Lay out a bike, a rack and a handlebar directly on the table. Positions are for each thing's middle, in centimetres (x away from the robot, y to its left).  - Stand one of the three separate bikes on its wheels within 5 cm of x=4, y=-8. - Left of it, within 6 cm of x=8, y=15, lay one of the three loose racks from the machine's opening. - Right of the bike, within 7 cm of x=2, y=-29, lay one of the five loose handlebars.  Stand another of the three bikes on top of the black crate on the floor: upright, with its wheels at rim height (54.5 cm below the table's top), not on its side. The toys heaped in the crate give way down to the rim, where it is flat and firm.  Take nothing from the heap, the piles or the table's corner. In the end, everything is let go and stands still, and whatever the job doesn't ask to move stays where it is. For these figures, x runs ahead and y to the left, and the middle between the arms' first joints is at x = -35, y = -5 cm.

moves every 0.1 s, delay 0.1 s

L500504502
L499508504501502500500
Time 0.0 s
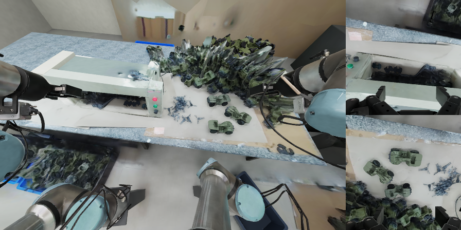C558 R591585331500588547400502496087 L406584322496588548400499494088

L499520510502505500500
L498530515502507499500
L497546524504511499500
L496560531505514499500
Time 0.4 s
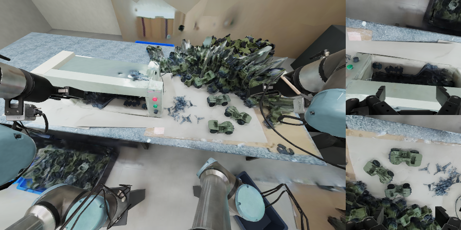C558 R591585331500588547400502496087 L406588324498587549400499497088

L494576539506517498500
L493589545507520498500
L492598549508522498500
L492603551509524498500
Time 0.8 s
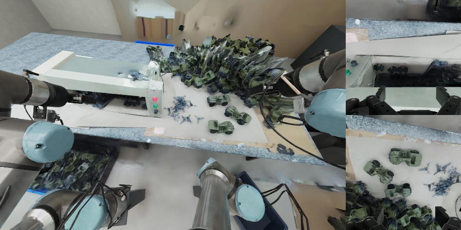C558 R591585331500588547400502496087 L405605333506585553401500510088

L493606554509525498500
L494606556509525498500
L496605559508524498500
L498603561508522498500
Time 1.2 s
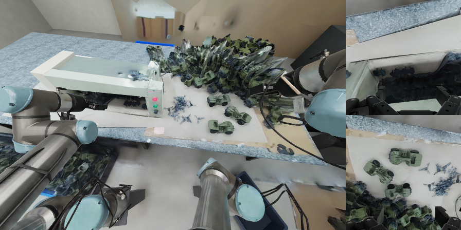C558 R591585331500588547400502496087 L404630347519581556405501530088

L501595560506518498500
L502588558505515498500
L504573552504512498494
L504562547503510499494
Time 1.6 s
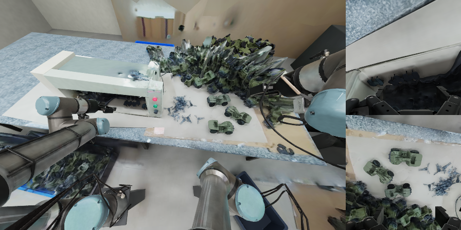C558 R591585331500588547400502496087 L404653361529577556411500545088

L504546536502507499494
L503534527502505500490
L502521518501503500500
L501512511
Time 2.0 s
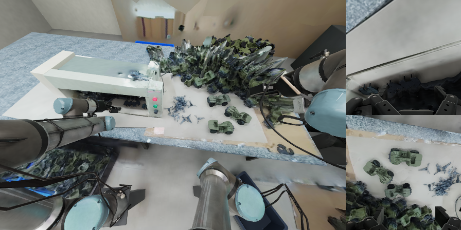C558 R591585331500588547400502496087 L405666371534576556414500551082

L500506506
L500503503
L500501502
hold
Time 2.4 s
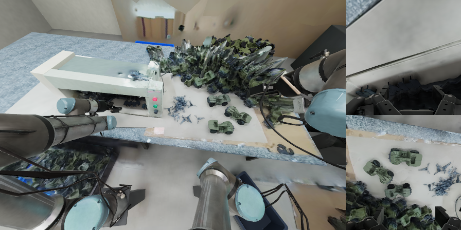C558 R591585331500588547400502496087 L405668372534576556415500552078

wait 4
L501502502501502499500
L502504505502503498500
L504511512504508496500
L506517519506512495500
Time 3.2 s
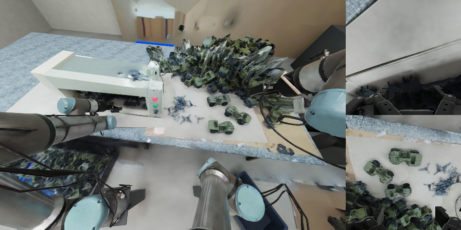C558 R591585331500588547400502496087 L405668373535575556416500554078

L510524527509517493500
L512529534511521491500
L514529534511520491500
L515527532510518492500
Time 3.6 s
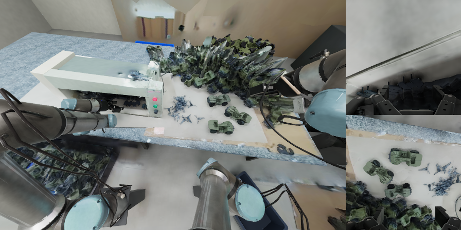C558 R591585331500588547400502496087 L407673379547569555423501564078

L515523527507513494500
L516520524504508497500
L516517521502505498500
L518515520
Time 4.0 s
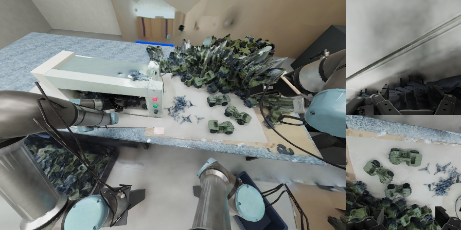C558 R591585331500588547400502496087 L411679386557563553431500573078

L517512516
L515510514
L511507509
L507505506
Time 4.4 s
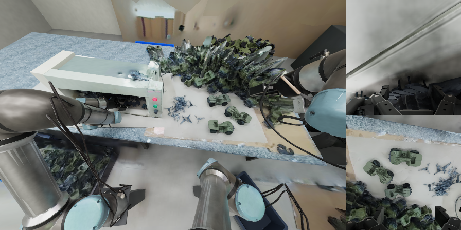C558 R591585331500588547400502496087 L415682390558562553433500574078

L504503503500499500460
L502501501500499500460
L501500500500499500460
hold
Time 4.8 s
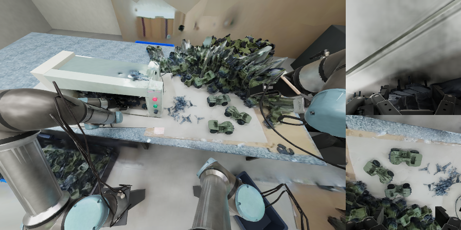C558 R591585331500588547400502496087 L416683392558562553433500574074

L500501499500500500460
L500501499500500500460
L500501499499500500460
L500501499499500500460
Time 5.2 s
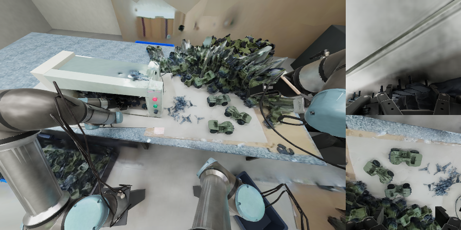C558 R591585331500588547400502496087 L416683392558562553432500574066

L499497498
L499494496
L498486488
L497479481
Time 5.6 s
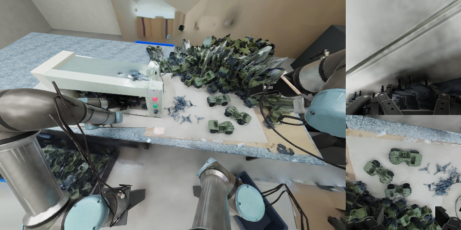C558 R591585331500588547400502496087 L416682391558562553432501573066

L495476466
L493477453
L498481442
L503485435501499500490
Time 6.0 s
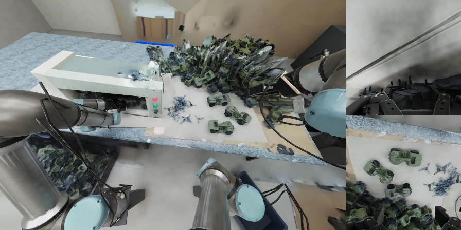C558 R591585331500588547400502496087 L415678384558563552432501573066

L519491437501493500490
L533495441501487500490
L552500445501481500490
L566503448501477500490
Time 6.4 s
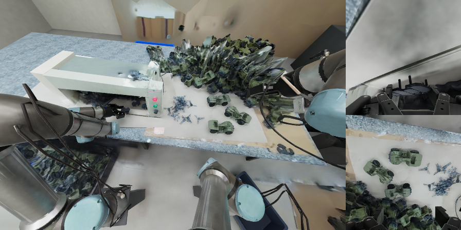C558 R591585331500588547400502496087 L419676368555563555429501570066

L571504452501476500490
L571503455502476500490
L562502461502479499490
L554502467502482499490
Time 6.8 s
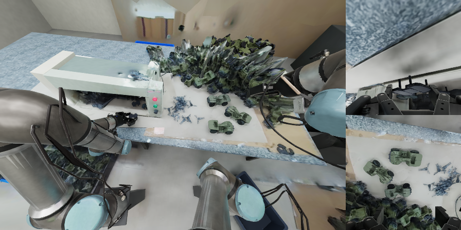C558 R591585331500588547400502496087 L436678357543563564417500555066

L541500475501486499490
L530500482501490499490
L519499489501494500490
L511499494501496500490
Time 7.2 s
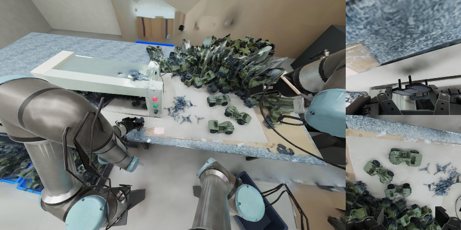C558 R591585331500588547400502496087 L447678350534563570410500544066

L506499497
L503500499
hold
hold
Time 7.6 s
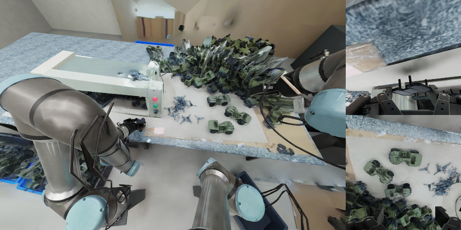C558 R591585331500588547400502496087 L449678348532562571409500542066

hold
hold
L500502501
L500505501
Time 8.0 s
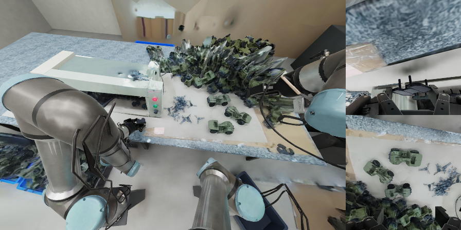C558 R591585331500588547400502496087 L449678348532562571409500541066

L500510501
L501513501
L500514501
L500514500
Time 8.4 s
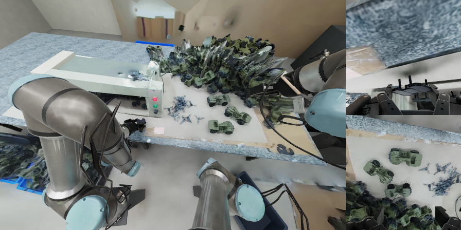C558 R591585331500588547400502496087 L449680349532562571409500541066

L500510500
L500507500
L500505501500500500514
L500504501500500500513
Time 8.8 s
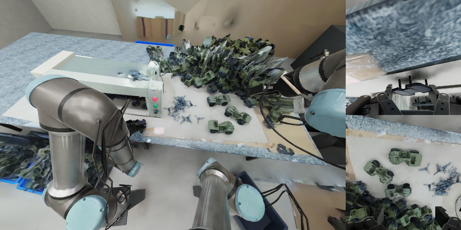C558 R591585331500588547400502496087 L449683348532562571409500541066

L500502501500500500513
L500501501500500500513
L500501501500500500513
L500500501
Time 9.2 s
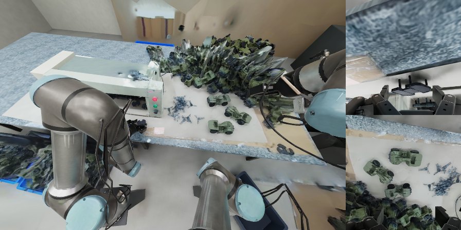C558 R591585331500588547400502496087 L449684349532562571409500541079

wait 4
L500496498
L499492497
L498480494
L496470490
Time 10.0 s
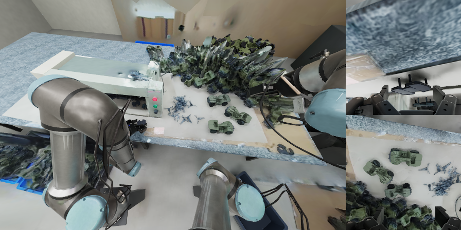C558 R591585331500588547400502496087 L449683349532562571409500541079

L499456486
L503447483
L517447482498504501500
L531451482496508503500
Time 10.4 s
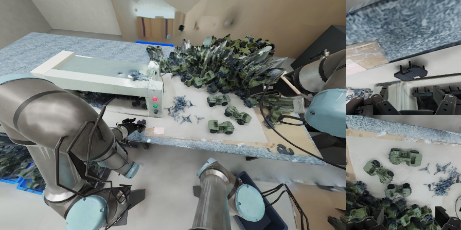C558 R591585331500588547400502496087 L449674346532562571409500542079

L553460482494513505500
L571467483492516507500
L589471483491519508494
L601473483490521509494
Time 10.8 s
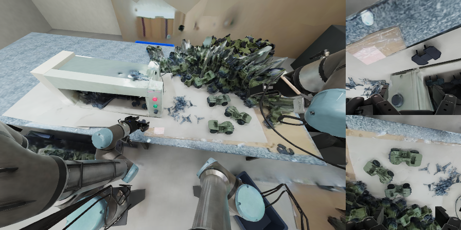C558 R591585331500588547400502496087 L460664342536567565413499550079

L609474482490522509491
L613474482490523509490
L615476483489523510491
L617478484489523510494
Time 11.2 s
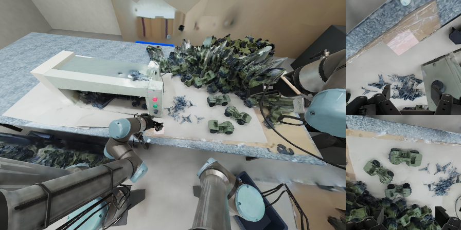C558 R591585331500588547400502496087 L485658339542575552424497565073

L618482486489524510493
L619485488489524510495
L620490491491526509495
L620493493492528508500
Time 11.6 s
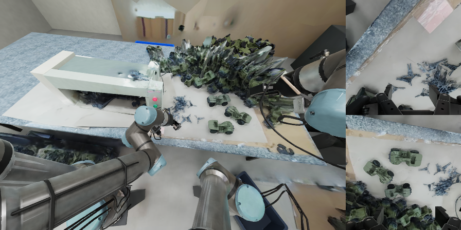C558 R591585331500588547400502496087 L514653336544582536438498579067

L620498496495531506500
L621502499497533504500
L620507502498535502500
L619511505499535501500
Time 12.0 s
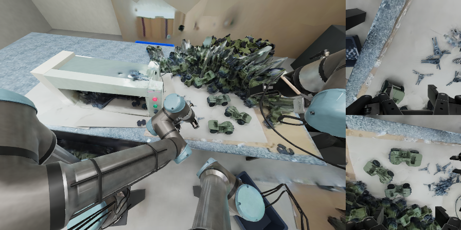C558 R591585331500588547400502496087 L542652335546586521460500591064

L610514507499533500500
L602515508500531500500
L586515507500527500500
L573514507500523500500
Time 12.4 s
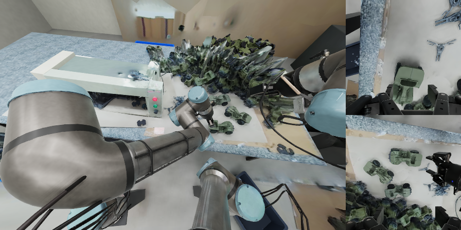C558 R591585331500588547400502496087 L569654337549587507486500599064

L555512505500517500500
L541509503500513500500
L526506502500508500500
L516504500500505500500
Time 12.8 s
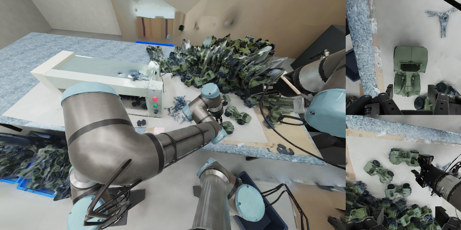C558 R591585331500588547400502496087 L584657339550587499502500600064

L509503500
L505502499
L503502499
L501502499
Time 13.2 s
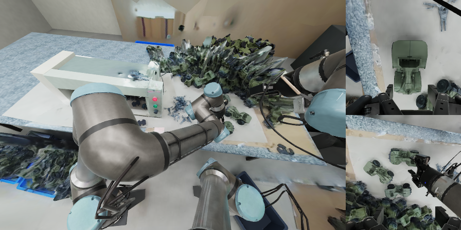C558 R591585331500588547400502496087 L587658339550587497506500600064

hold
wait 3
L501503500
L502506500
L507516500
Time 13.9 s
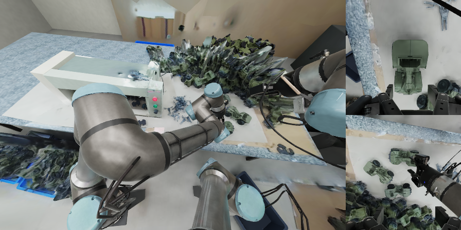C558 R591585331500588547400502496087 L587658339550587497506500600064

L510525499
L515535499500501500500
L518543500
L518542500
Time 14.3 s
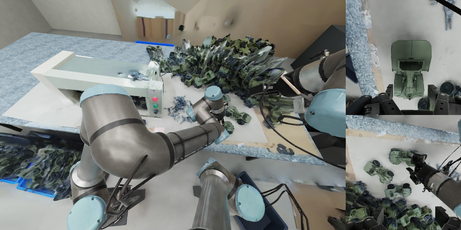C558 R591585331500588547400502496087 L589664338550587497506500600064

L516540500
L513534500
L510529500
L507523500
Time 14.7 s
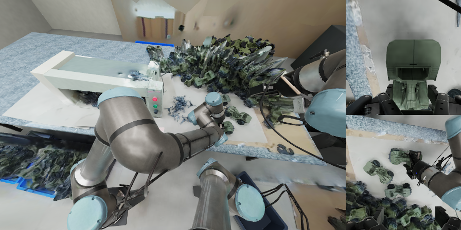C558 R591585331500588547400502496087 L593674338550587496507500600064

L506519501
L504512501
L503506501
L502501501500500500460
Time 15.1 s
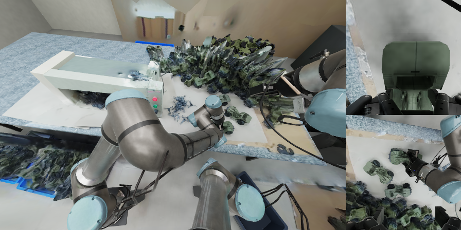C558 R591585331500588547400502496087 L594679338550587496507500600064

L501498501500500500460
L500497501500500500460
L500497501
L500497501500500500460
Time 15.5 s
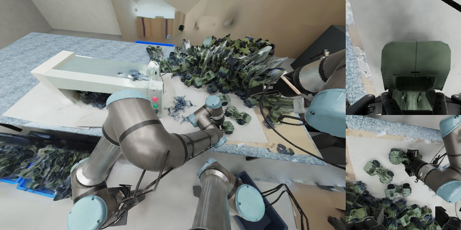C558 R591585331500588547400502496087 L594679338550587496507500600050

L500496501500500500460
L500496501500500500460
L500497501500500500460
L500497501
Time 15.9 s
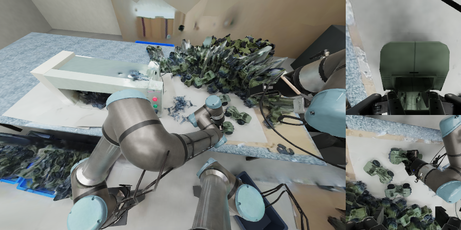C558 R591585331500588547400502496087 L594679338550587496507501600043

L500497501
hold
hold
hold
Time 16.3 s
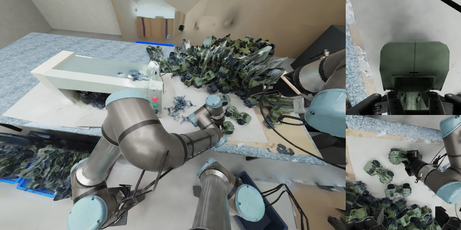C558 R591585331500588547400502496087 L594678338550587496507500600043

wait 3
L500498499
L500494499
L500484499
L500475500
L495462501
L490452502
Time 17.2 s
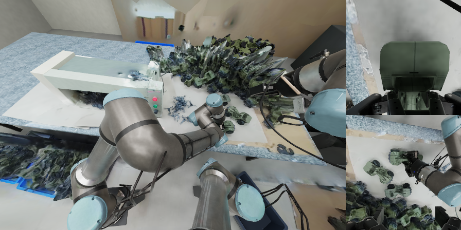C558 R591585331500588547400502496087 L594675338550587496507500600043

L480448504
L471447506
L467453507
L466461506
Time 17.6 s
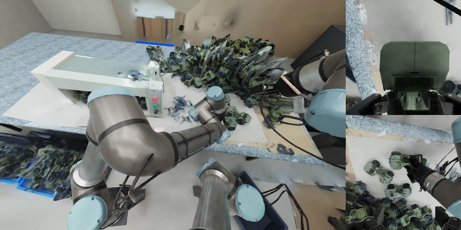C558 R591585331500588547400502496087 L591662339550587496507500600043

L472471505
L478479504
L485487502
L491493501
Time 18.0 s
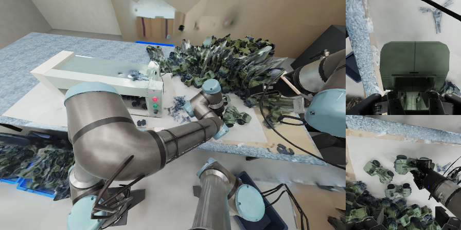C558 R591585331500588547400502496087 L584654341550587496507500600043

L495497500
L497499500
L498500500
hold
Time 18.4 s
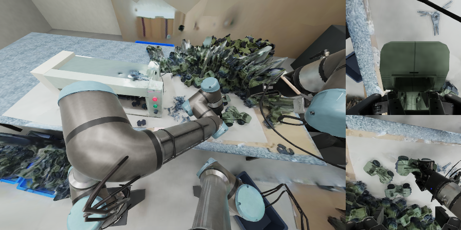C558 R591585331500588547400502496087 L582653341550587496507500600043

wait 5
L496500498500498500490
L492499497500497500490
L480497492500492500490
L470494489501488500490
L452492483501482500490
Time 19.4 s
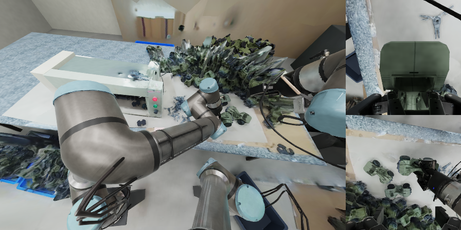C558 R591585331500588547400502496087 L579653340550587497504501600043

L437490478501477500490
L419488474500470500490
L405487471500465499490
L394487471500462499490
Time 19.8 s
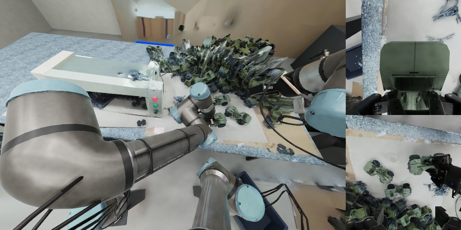C558 R591585331500588547400502496087 L565650335549587507486500599043

L386488472500460499490
L382490475500462499490
L379492477500464500490
L378494481501466500490
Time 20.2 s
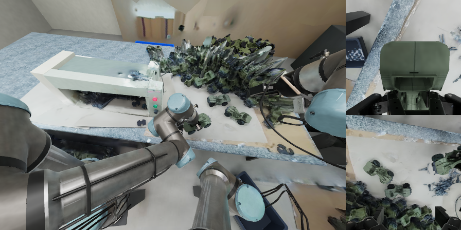C558 R591585331500588547400502496087 L538647329544587522455500589043

L377496484501468500490
L376498488500469500490
L375500491500470500490
L375501494500470500490
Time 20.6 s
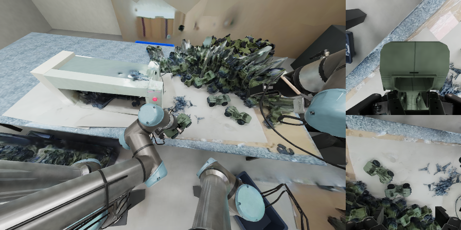C558 R591585331500588547400502496087 L509646325537587533433500574043

L375503495500470500490
L375503496500470500490
L375504497500470500490
L375504496500470500490
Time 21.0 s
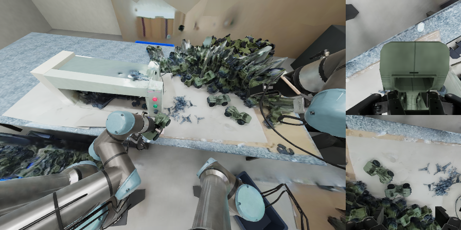C558 R591585331500588547400502496087 L479646324527587541416500555043

L375505495500470500490
L375506492500470500490
L375507489500470500490
L376508486500470500490
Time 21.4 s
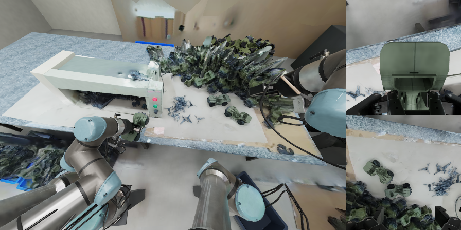C558 R591585331500588547400502496087 L448647323516587547405500532043

L376510483500470500490
L378511479500474500490
L378512476500478500490
L379513473500483500490
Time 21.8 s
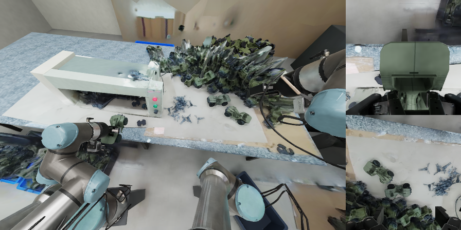C558 R591585331500588547400502496087 L418649319504587549400500509043

L380515470500486500490
L381517467500487500490
L382518464501488500490
L383518462501488500490
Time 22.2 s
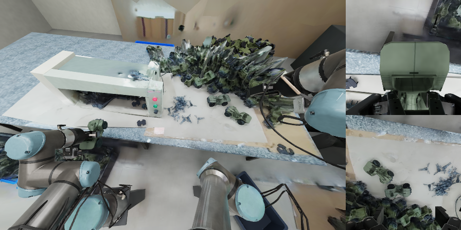C558 R591585331500588547400502496087 L389653313498587549400500495043

L383520460501488500490
L384524458501488500490
L385528457501488500490
L388537458501488501490
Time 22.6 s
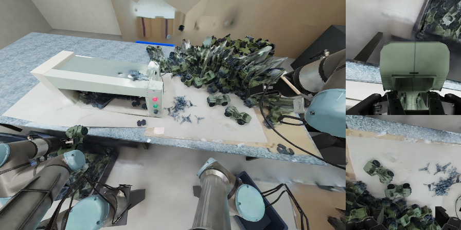C558 R591585331500588547400502496087 L361658303493587549401500485043

L391545458501488501490
L397557461500488501490
L402567463500487500490
L412580466500490500490
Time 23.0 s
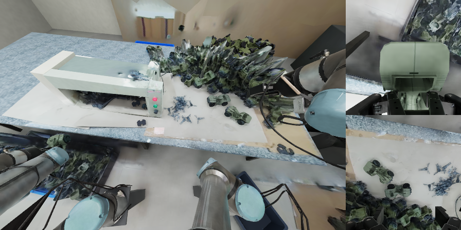C558 R591585331500588547400502496087 L335668294488587548403500475043

L420590469500493500490
L433600474500496500490
L442608478
L455614483
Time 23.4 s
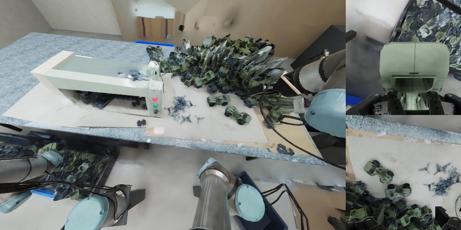C558 R591585331500588547400502496087 L315688286485587547405500469043

L464618487
L474622490
L481624493
L485625494
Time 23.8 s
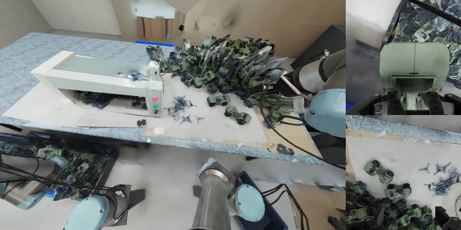C558 R591585331500588547400502496087 L306716283485587547405500468043

L488625495
L489625496
L490625496
L490625496
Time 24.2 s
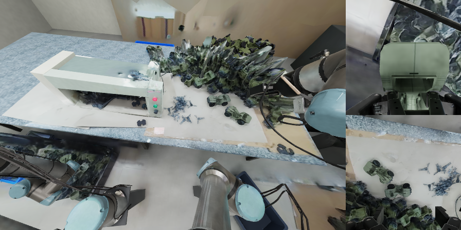C558 R591585331500588547400502496087 L302746282485587547405500468043

L490624496
L491617496
L492610497
L493594497
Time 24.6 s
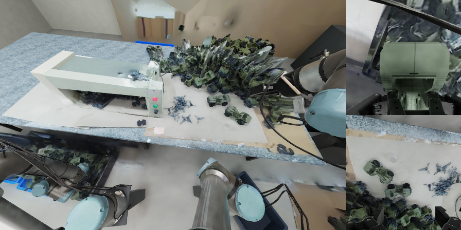C558 R591585331500588547400502496087 L299775281485587547405500468043

L494580498
L496561498
L497545498
L499529499
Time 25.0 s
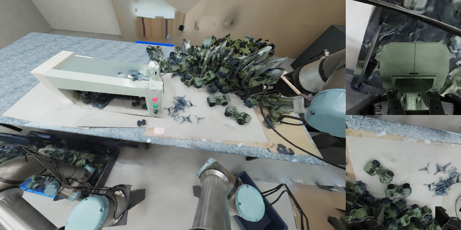C558 R591585331500588547400502496087 L298795281484587547405500468043

L499518499
L500510499
L500506499
L501503500
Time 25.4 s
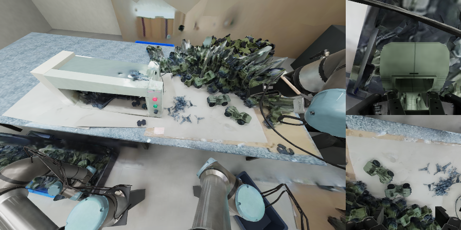C558 R591585331500588547400502496087 L297800281484587547405500468043

L501502500
hold
hold
hold
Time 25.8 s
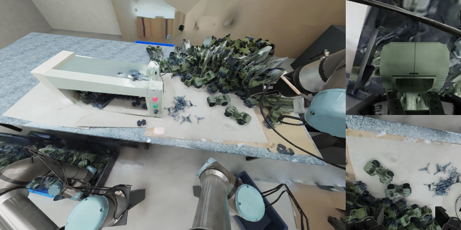C558 R591585331500588547400502496087 L297801280484587547405500468043

L500504500
L499507500
L499517500
L499526500
L500530500
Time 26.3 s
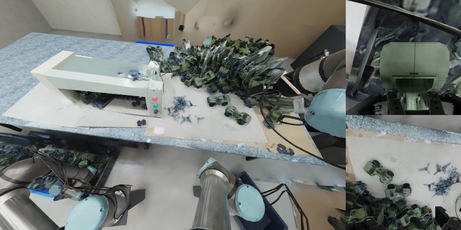C558 R591585331500588547400502496087 L297803280484587547405500468043

L500532500
L500527500
L500523500
L500516500
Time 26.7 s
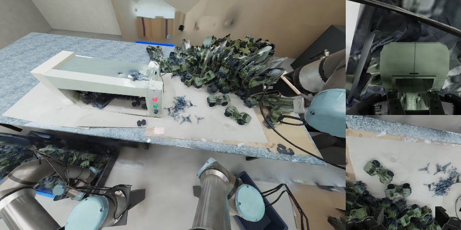C558 R591585331500588547400502496087 L297810280484587547405500468043

L500511500
L500507500500500500521
L500505500500500500521
L500503500500500500521
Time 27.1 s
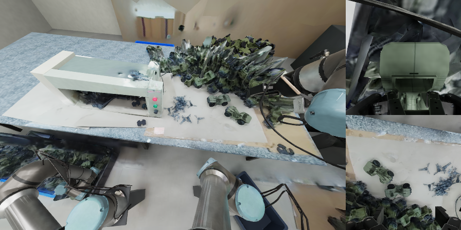C558 R591585331500588547400502496087 L297813281484587547405500468043

L500502500500500500521
L500501500500500500521
L500500500500500500508
hold
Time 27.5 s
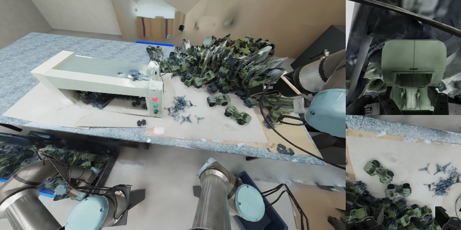C558 R591585331500588547400502496087 L297814281484587547405500468063

hold
L501496499
L501493499
L501483497
L500473496
L501459493
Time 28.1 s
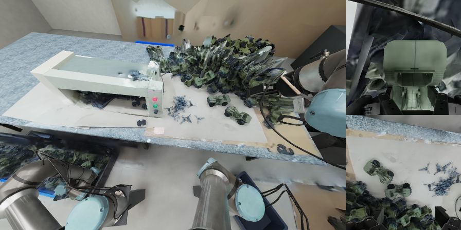C558 R591585331500588547400502496087 L298813280485587547405500468063

L502448490
L503435486
L504425483
L505423482
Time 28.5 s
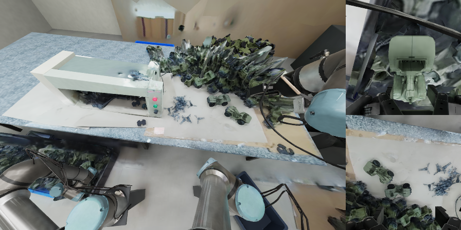C558 R591585331500588547400502496087 L298801278485587547405500468063

L506424481
L505434483
L505442485
L503456488
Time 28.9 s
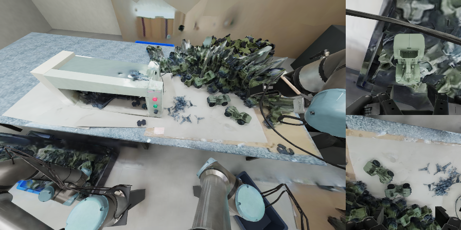C558 R591585331500588547400502496087 L300784274484587547405500468063

L503467491
L502479494
L501487496
L500492498
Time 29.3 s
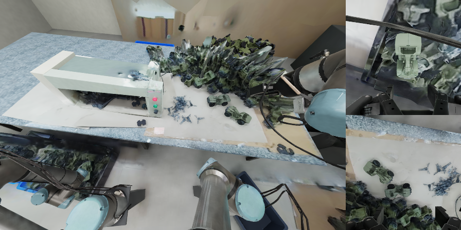C558 R591585331500588547400502496087 L301775272484587547405500468063

L500496499
L499498499
L500499500
hold
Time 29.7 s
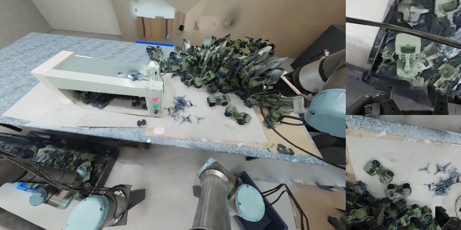C558 R591585331500588547400502496087 L301774271484587547405500468063

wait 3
R502503502499499500500
R503506503499498499500
R508516508497495499500
R512524512496492498500
R519538519493488497495
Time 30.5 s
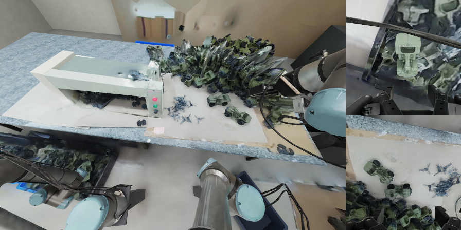C558 R592586331499589546400502494087 L301774271484587547405500468063

R525548524491484496495
R532562531489480495492
R537573537487477494490
R541582541485474493491
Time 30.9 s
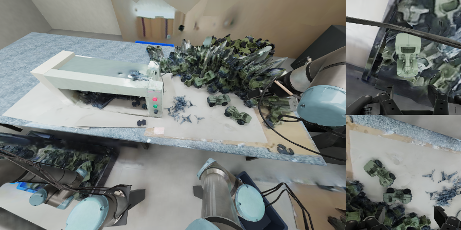C558 R598597337497592540402504482083 L301774271484587547405500468063

R544588544484472493493
R546591546483470493491
R547593546483470492493
R547592547483470492491
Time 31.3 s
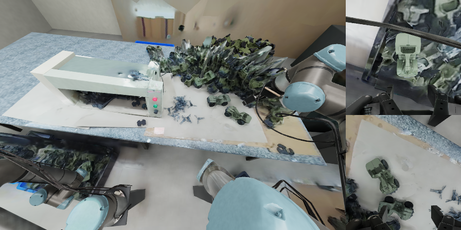C558 R608617347495596527409506460076 L301774271484587547405500468063

R547591546483470492492
R543584543484472493492
R540578540486474494494
R534566534488478495495
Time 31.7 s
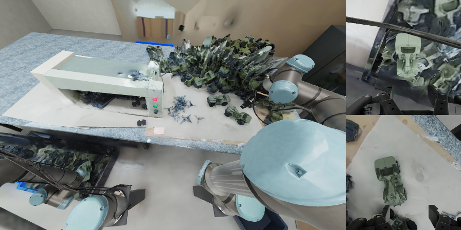C558 R619638358496599512422504438068 L301774271484587547405500468063

R529557529490482495500
R522543522492486496500
R516531516494490497500
R510520510496494498500
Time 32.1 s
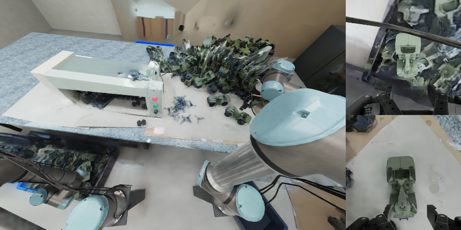C558 R627653365499600502433501426064 L301774271484587547405500468063

R506511506498496499500
R503506503
R502503502
R501502501
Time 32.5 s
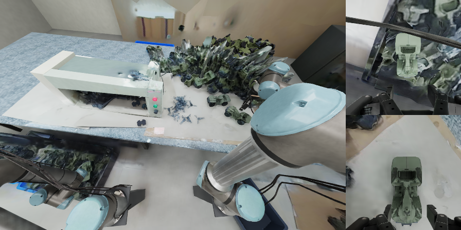C558 R628656367500600500436500423064 L301774271484587547405500468063

hold
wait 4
R500503500
R501506499
R503517498
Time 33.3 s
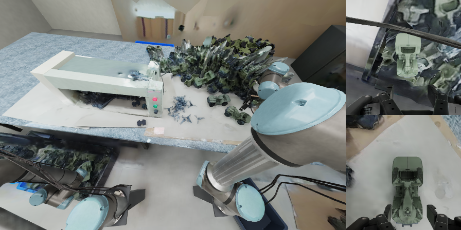C558 R629657368500600500436500423064 L301774271484587547405500468063

R504527496
R506540495
R507550494
R506551495
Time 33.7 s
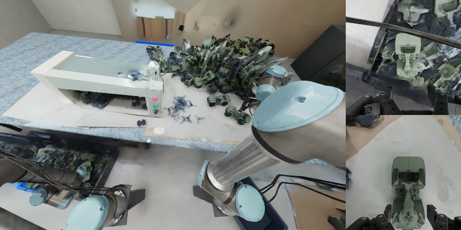C558 R630662367500600500437500423064 L301774271484587547405500468063

R504550496
R502542497
R501536497
R500528498
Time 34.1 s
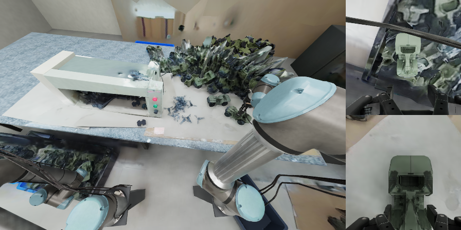C558 R631674367500600500437500423064 L301774271484587547405500468063

R500523498
R500515498
R500508498
R500503498500500500460
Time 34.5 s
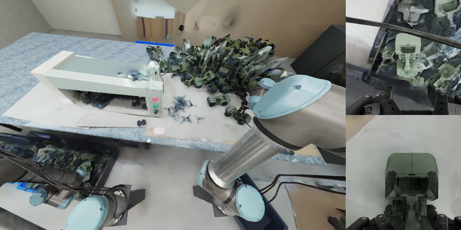C558 R631679366500600500437500423064 L301774271484587547405500468063

R500500499500500500460
R500499499500500500460
R500497499
R500498499500501500460
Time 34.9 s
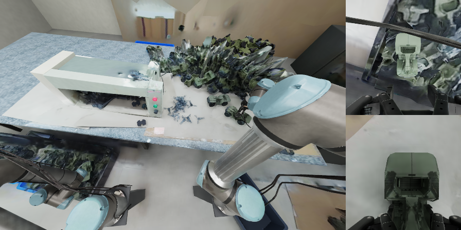C558 R631680366500600500437500423048 L301774271484587547405500468063

R500498499500501500460
R500498499500501500460
R500498499500501500460
R500498499
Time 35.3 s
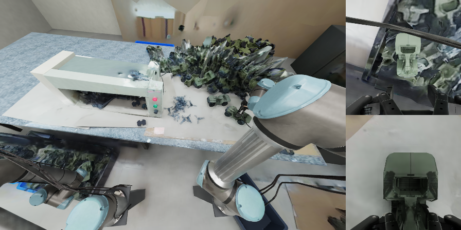C558 R631680366500600500436500423043 L301774271484587547405500468063

hold
hold
hold
hold
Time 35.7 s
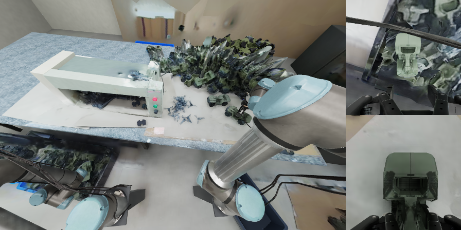C558 R631679366500600500436500423043 L301774271484587547405500468063

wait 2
R500496500
R500492501
R500479501
R501467501
R501449501
R501435501
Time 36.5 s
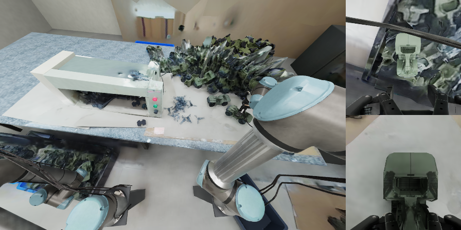C558 R631675366500600500436500423043 L301774271484587547405500468063

R496428500
R491426498
R476436494500497500490
R463447491500494500490
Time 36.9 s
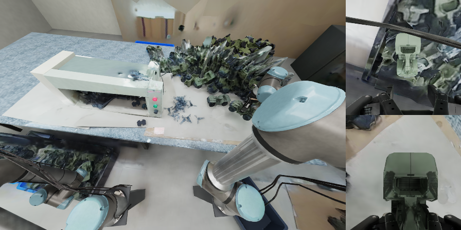C558 R630659365500600500436500423042 L301774271484587547405500468063

R443464486500491500490
R428477481500489500490
R411488476500487500490
R399495473500486500490
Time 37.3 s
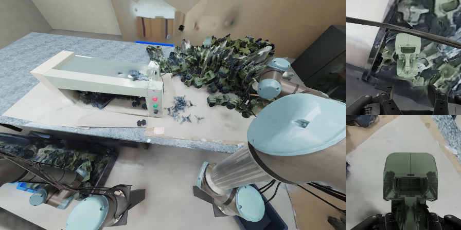C558 R618649363500600500441500419042 L301774271484587547405500468063

R391498471500485500490
R387500469500485500490
R385501468500484500490
R384501468500484500490
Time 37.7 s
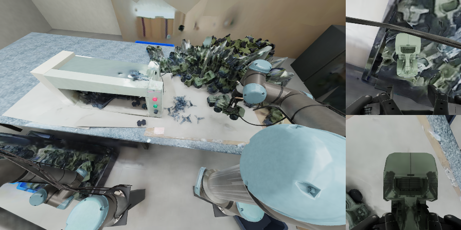C558 R593648356500600500451500413042 L301774271484587547405500468063

R384501468500484500490
R384501468500484500490
R384501467500484500490
R384501467500484500490
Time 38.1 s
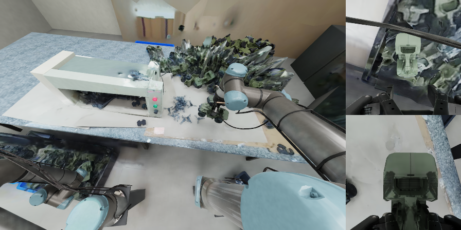C558 R565649349500600500463500407042 L301774271484587547405500468063

R384501467500484500490
R384501467500484500490
R389502469500485500490
R395503471500486500490
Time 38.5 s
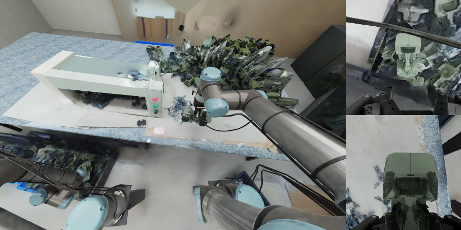C558 R537649341500600500476500403042 L301774271484587547405500468063

R409511475500487500490
R423520479500489500490
R443536484500492500490
R459550489500495500490
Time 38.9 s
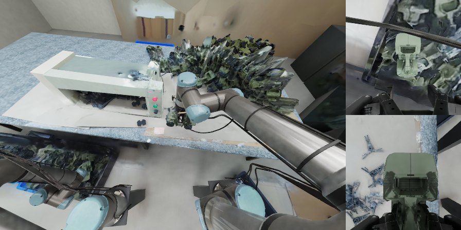C558 R514651335500600500487500401042 L301774271484587547405500468063

R474556493500497500490
R485559495
R492549497
R496539498
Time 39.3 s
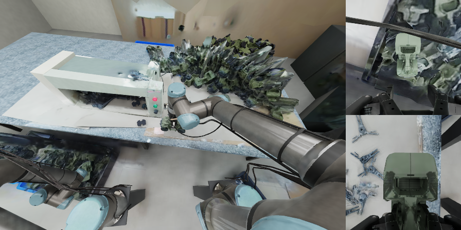C558 R507663333500600500490500401042 L301774271484587547405500468063

R498526499
R499516499
R499509500
R499505500
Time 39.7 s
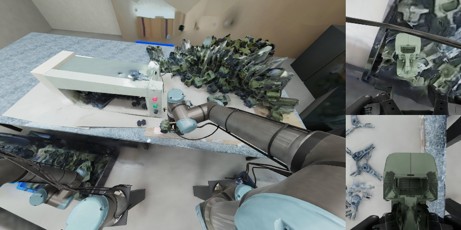C558 R506670332500600500490500400042 L301774271484587547405500468063

R499502500
hold
hold
hold
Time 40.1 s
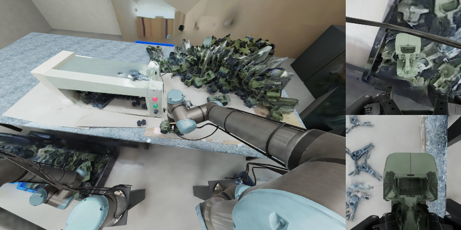C558 R506672332500600500490500400042 L301774271484587547405500468063

hold
R500502500
R500506500
R500513500
R500520500
R500521499
R500520500
R500515500
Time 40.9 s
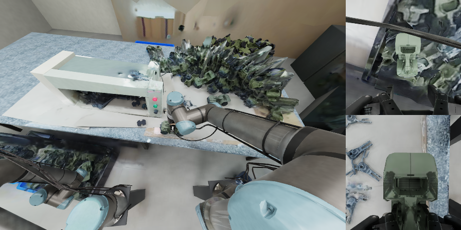C558 R506675332500600500490500400042 L301774271484587547405500468063

R501511500
R501508499500500500521
R501506499500500500521
R501504499500500500521
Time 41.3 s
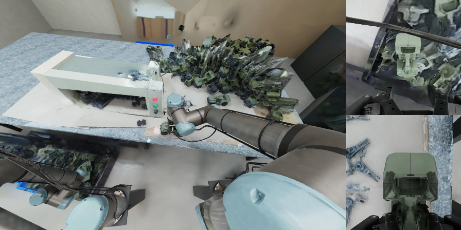C558 R506678332500600500490500400042 L301774271484587547405500468063

R501503500500500500521
R500502500500500500520
R500501500500500500505
hold
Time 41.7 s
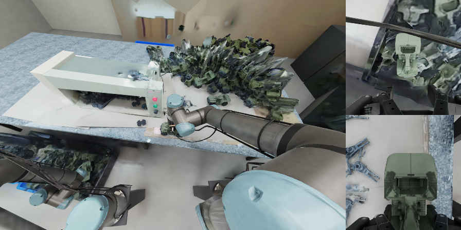C558 R506679332500600500490500400063 L301774271484587547405500468063

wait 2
R500496500
R500492500
R500479500
R500466501
R501452502
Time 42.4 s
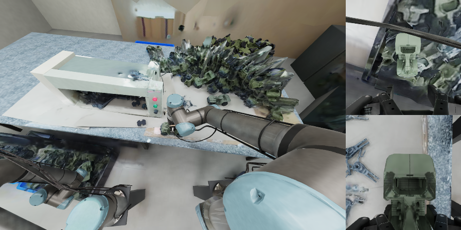C558 R506678332500600499490499400063 L301774271484587547405500468063

R503442502
R511444507501498500500
R520449511501496500500
R536462519501492500500
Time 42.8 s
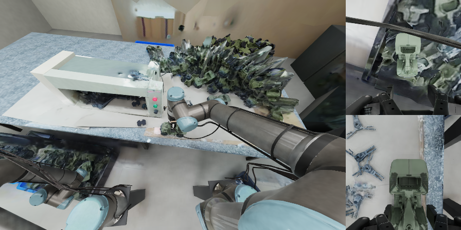C558 R507666333500600499491499400063 L301774271484587547405500468063

R550475526500489500500
R566485534500485500500
R579492541500483500500
R588498545500481501500
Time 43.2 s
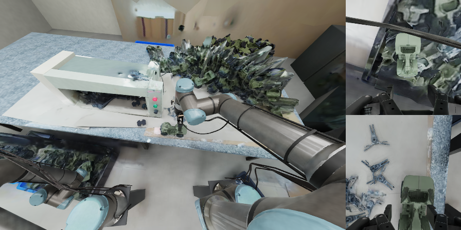C558 R518659338500600499499499400063 L301774271484587547405500468063

R593502548501479501500
R590510545501482501500
R584519543501486500500
R571525536500491500500
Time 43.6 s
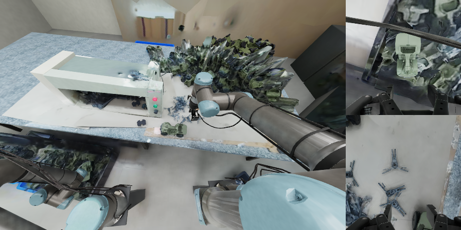C558 R539660349500600500515500401063 L301774271484587547405500468063

R559528529500495500500
R543525521
R531521515
R519514509
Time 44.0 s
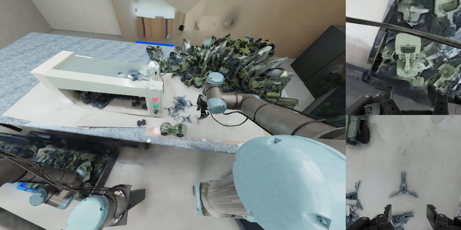C558 R554666357500600500521500402063 L301774271484587547405500468063

R511508505
R506504503
R503502501
hold
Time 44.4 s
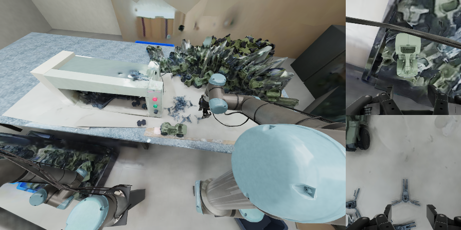C558 R558669359500600500521500402063 L301774271484587547405500468063

hold
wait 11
R501504501
R502508502
R504520504
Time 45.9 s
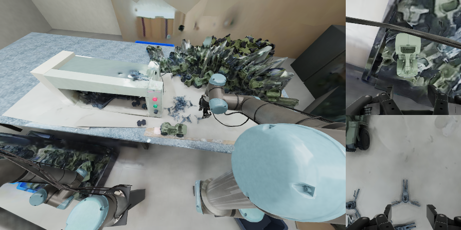C558 R558669359500600500521500402063 L301774271484587547405500468063

R507531505
R507540505
R507546505
R505542503
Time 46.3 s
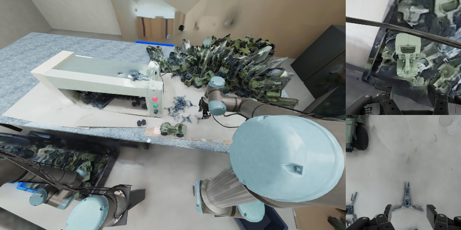C558 R559675360500600500521500402063 L301774271484587547405500468063

R504537502
R502529500
R502524500
R501516500
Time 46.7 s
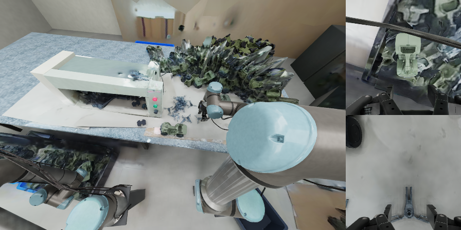C558 R560683361500600500521500402063 L301774271484587547405500468063

R501511500
R501506500500499500460
R501504499500499500460
R501502499500499500460
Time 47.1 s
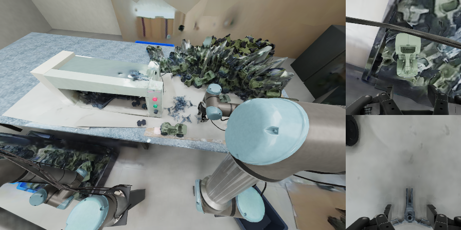C558 R560686361500600500521500402063 L301774271484587547405500468063

hold
R500501500499500500460
R500501500499500500461
R500500500500500500476
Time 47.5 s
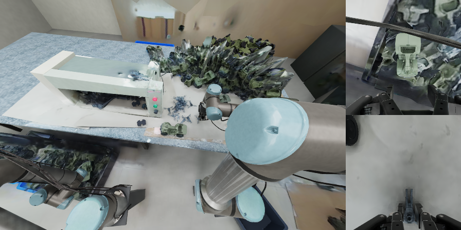C558 R560687360500600500522500402024 L301774271484587547405500468063

R500499501500500500477
R500499501500500500483
R500499501500500500483
R500495500500500500483
R500492500
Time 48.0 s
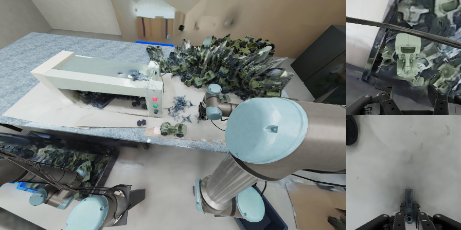C558 R560687360500600500522500402017 L301774271484587547405500468063

R500484496
R500476492
R500476480
R500479469
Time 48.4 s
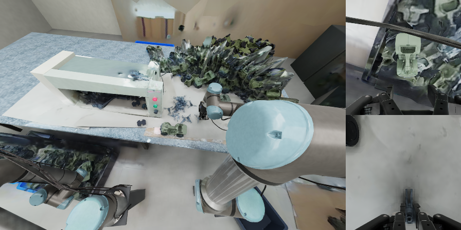C558 R560684360500600499522500402017 L301774271484587547405500468063

R500487452
R500493440
R500497435
R500499433
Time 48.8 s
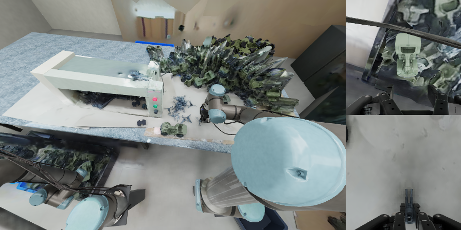C558 R560680350500600499522500402017 L301774271484587547405500468063

R500502442
R500505451
R500508465
R499511477
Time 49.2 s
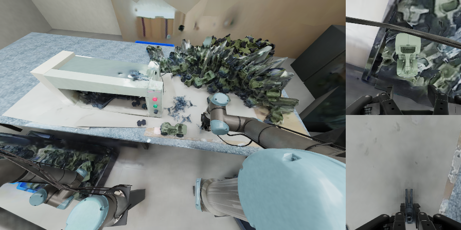C558 R560680336500600500522500402017 L301774271484587547405500468063

R500509487
R500507493
R500504496
R500502498
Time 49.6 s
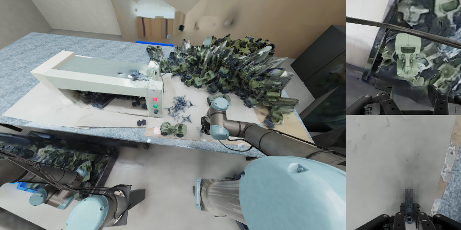C558 R560682332500600500522500402017 L301774271484587547405500468063

R500502498
hold
hold
hold
hold
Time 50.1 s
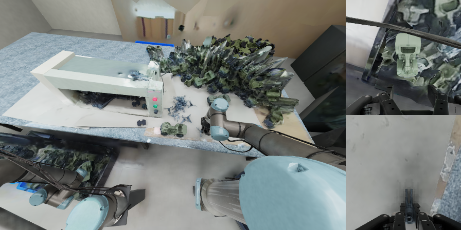C558 R560683331500600500522500402017 L301774271484587547405500468063

hold
R500503500
R500506500
R500510500
R500512500
R500510500
R500508500
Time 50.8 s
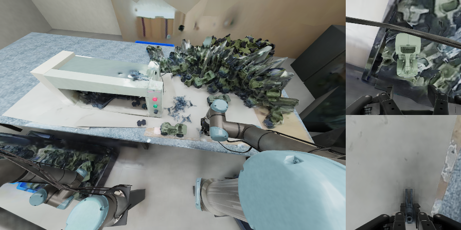C558 R560685331500600500522500402017 L301774271484587547405500468063

R500506500500500500522
R500504500500500500522
R500503500500500500522
R500501501500500500522
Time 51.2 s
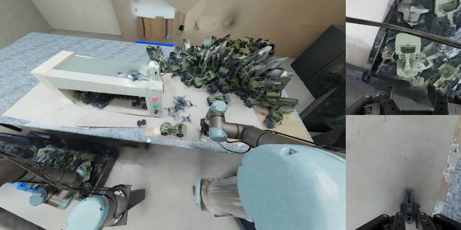C558 R560686331500600500522500402018 L301774271484587547405500468063

R500501501500500500519
R500500501
hold
hold
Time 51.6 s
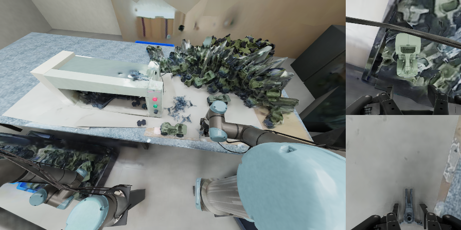C558 R560687331500600500522500402039 L301774271484587547405500468063

hold
R500495501
R499491500
R499479500
R500468500
R500451500
R500437500
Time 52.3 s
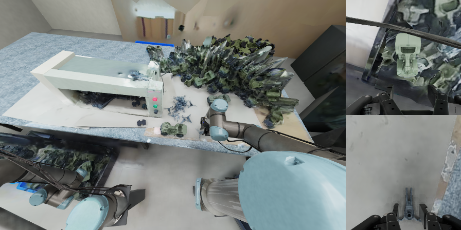C558 R560683331500600499522500402039 L301774271484587547405500468063

R500421499
R500409499
R499406499
R499406498
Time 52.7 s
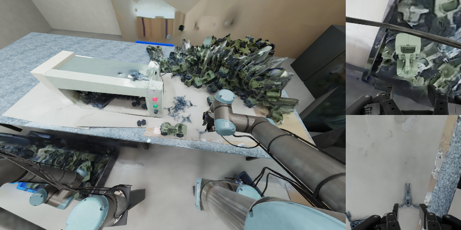C558 R560665331500600499522500402039 L301774271484587547405500468063

R499417498
R499427498
R499445498
R500459498
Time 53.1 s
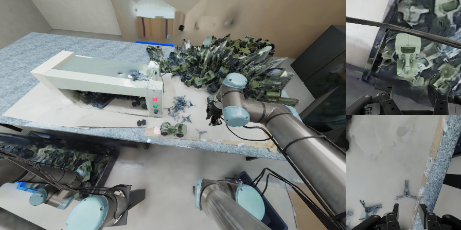C558 R560645331500600500522500402039 L301774271484587547405500468063

R500474498
R500484499
R500491499
R500495500
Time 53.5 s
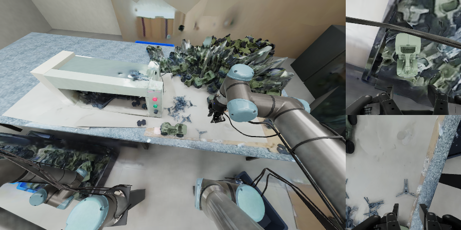C558 R560637331500600499522500402039 L301774271484587547405500468063

R500498500
hold
hold
hold
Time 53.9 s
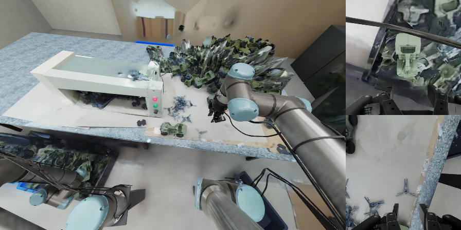C558 R560637331500600500522500402039 L301774271484587547405500468063

hold
hold
hold
hold
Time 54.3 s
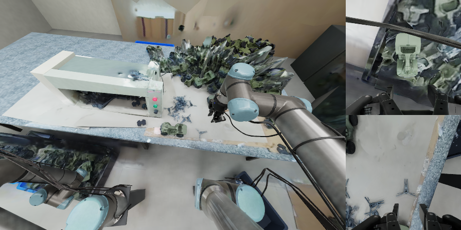C558 R560637331500600500522500402039 L301774271484587547405500468063

hold
hold
hold
hold
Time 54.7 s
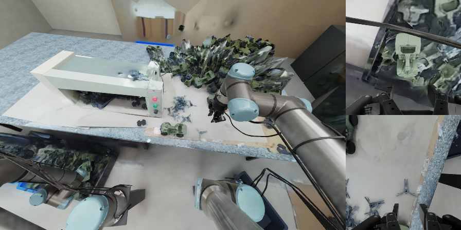C558 R560637331500600500522500402039 L301774271484587547405500468063

hold
hold
hold
hold
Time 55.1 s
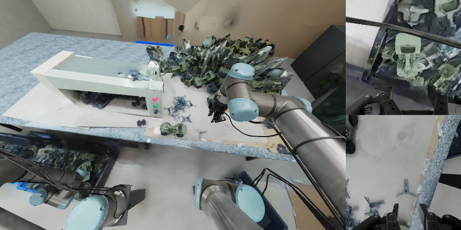C558 R560637331500600500522500402039 L301774271484587547405500468063

done
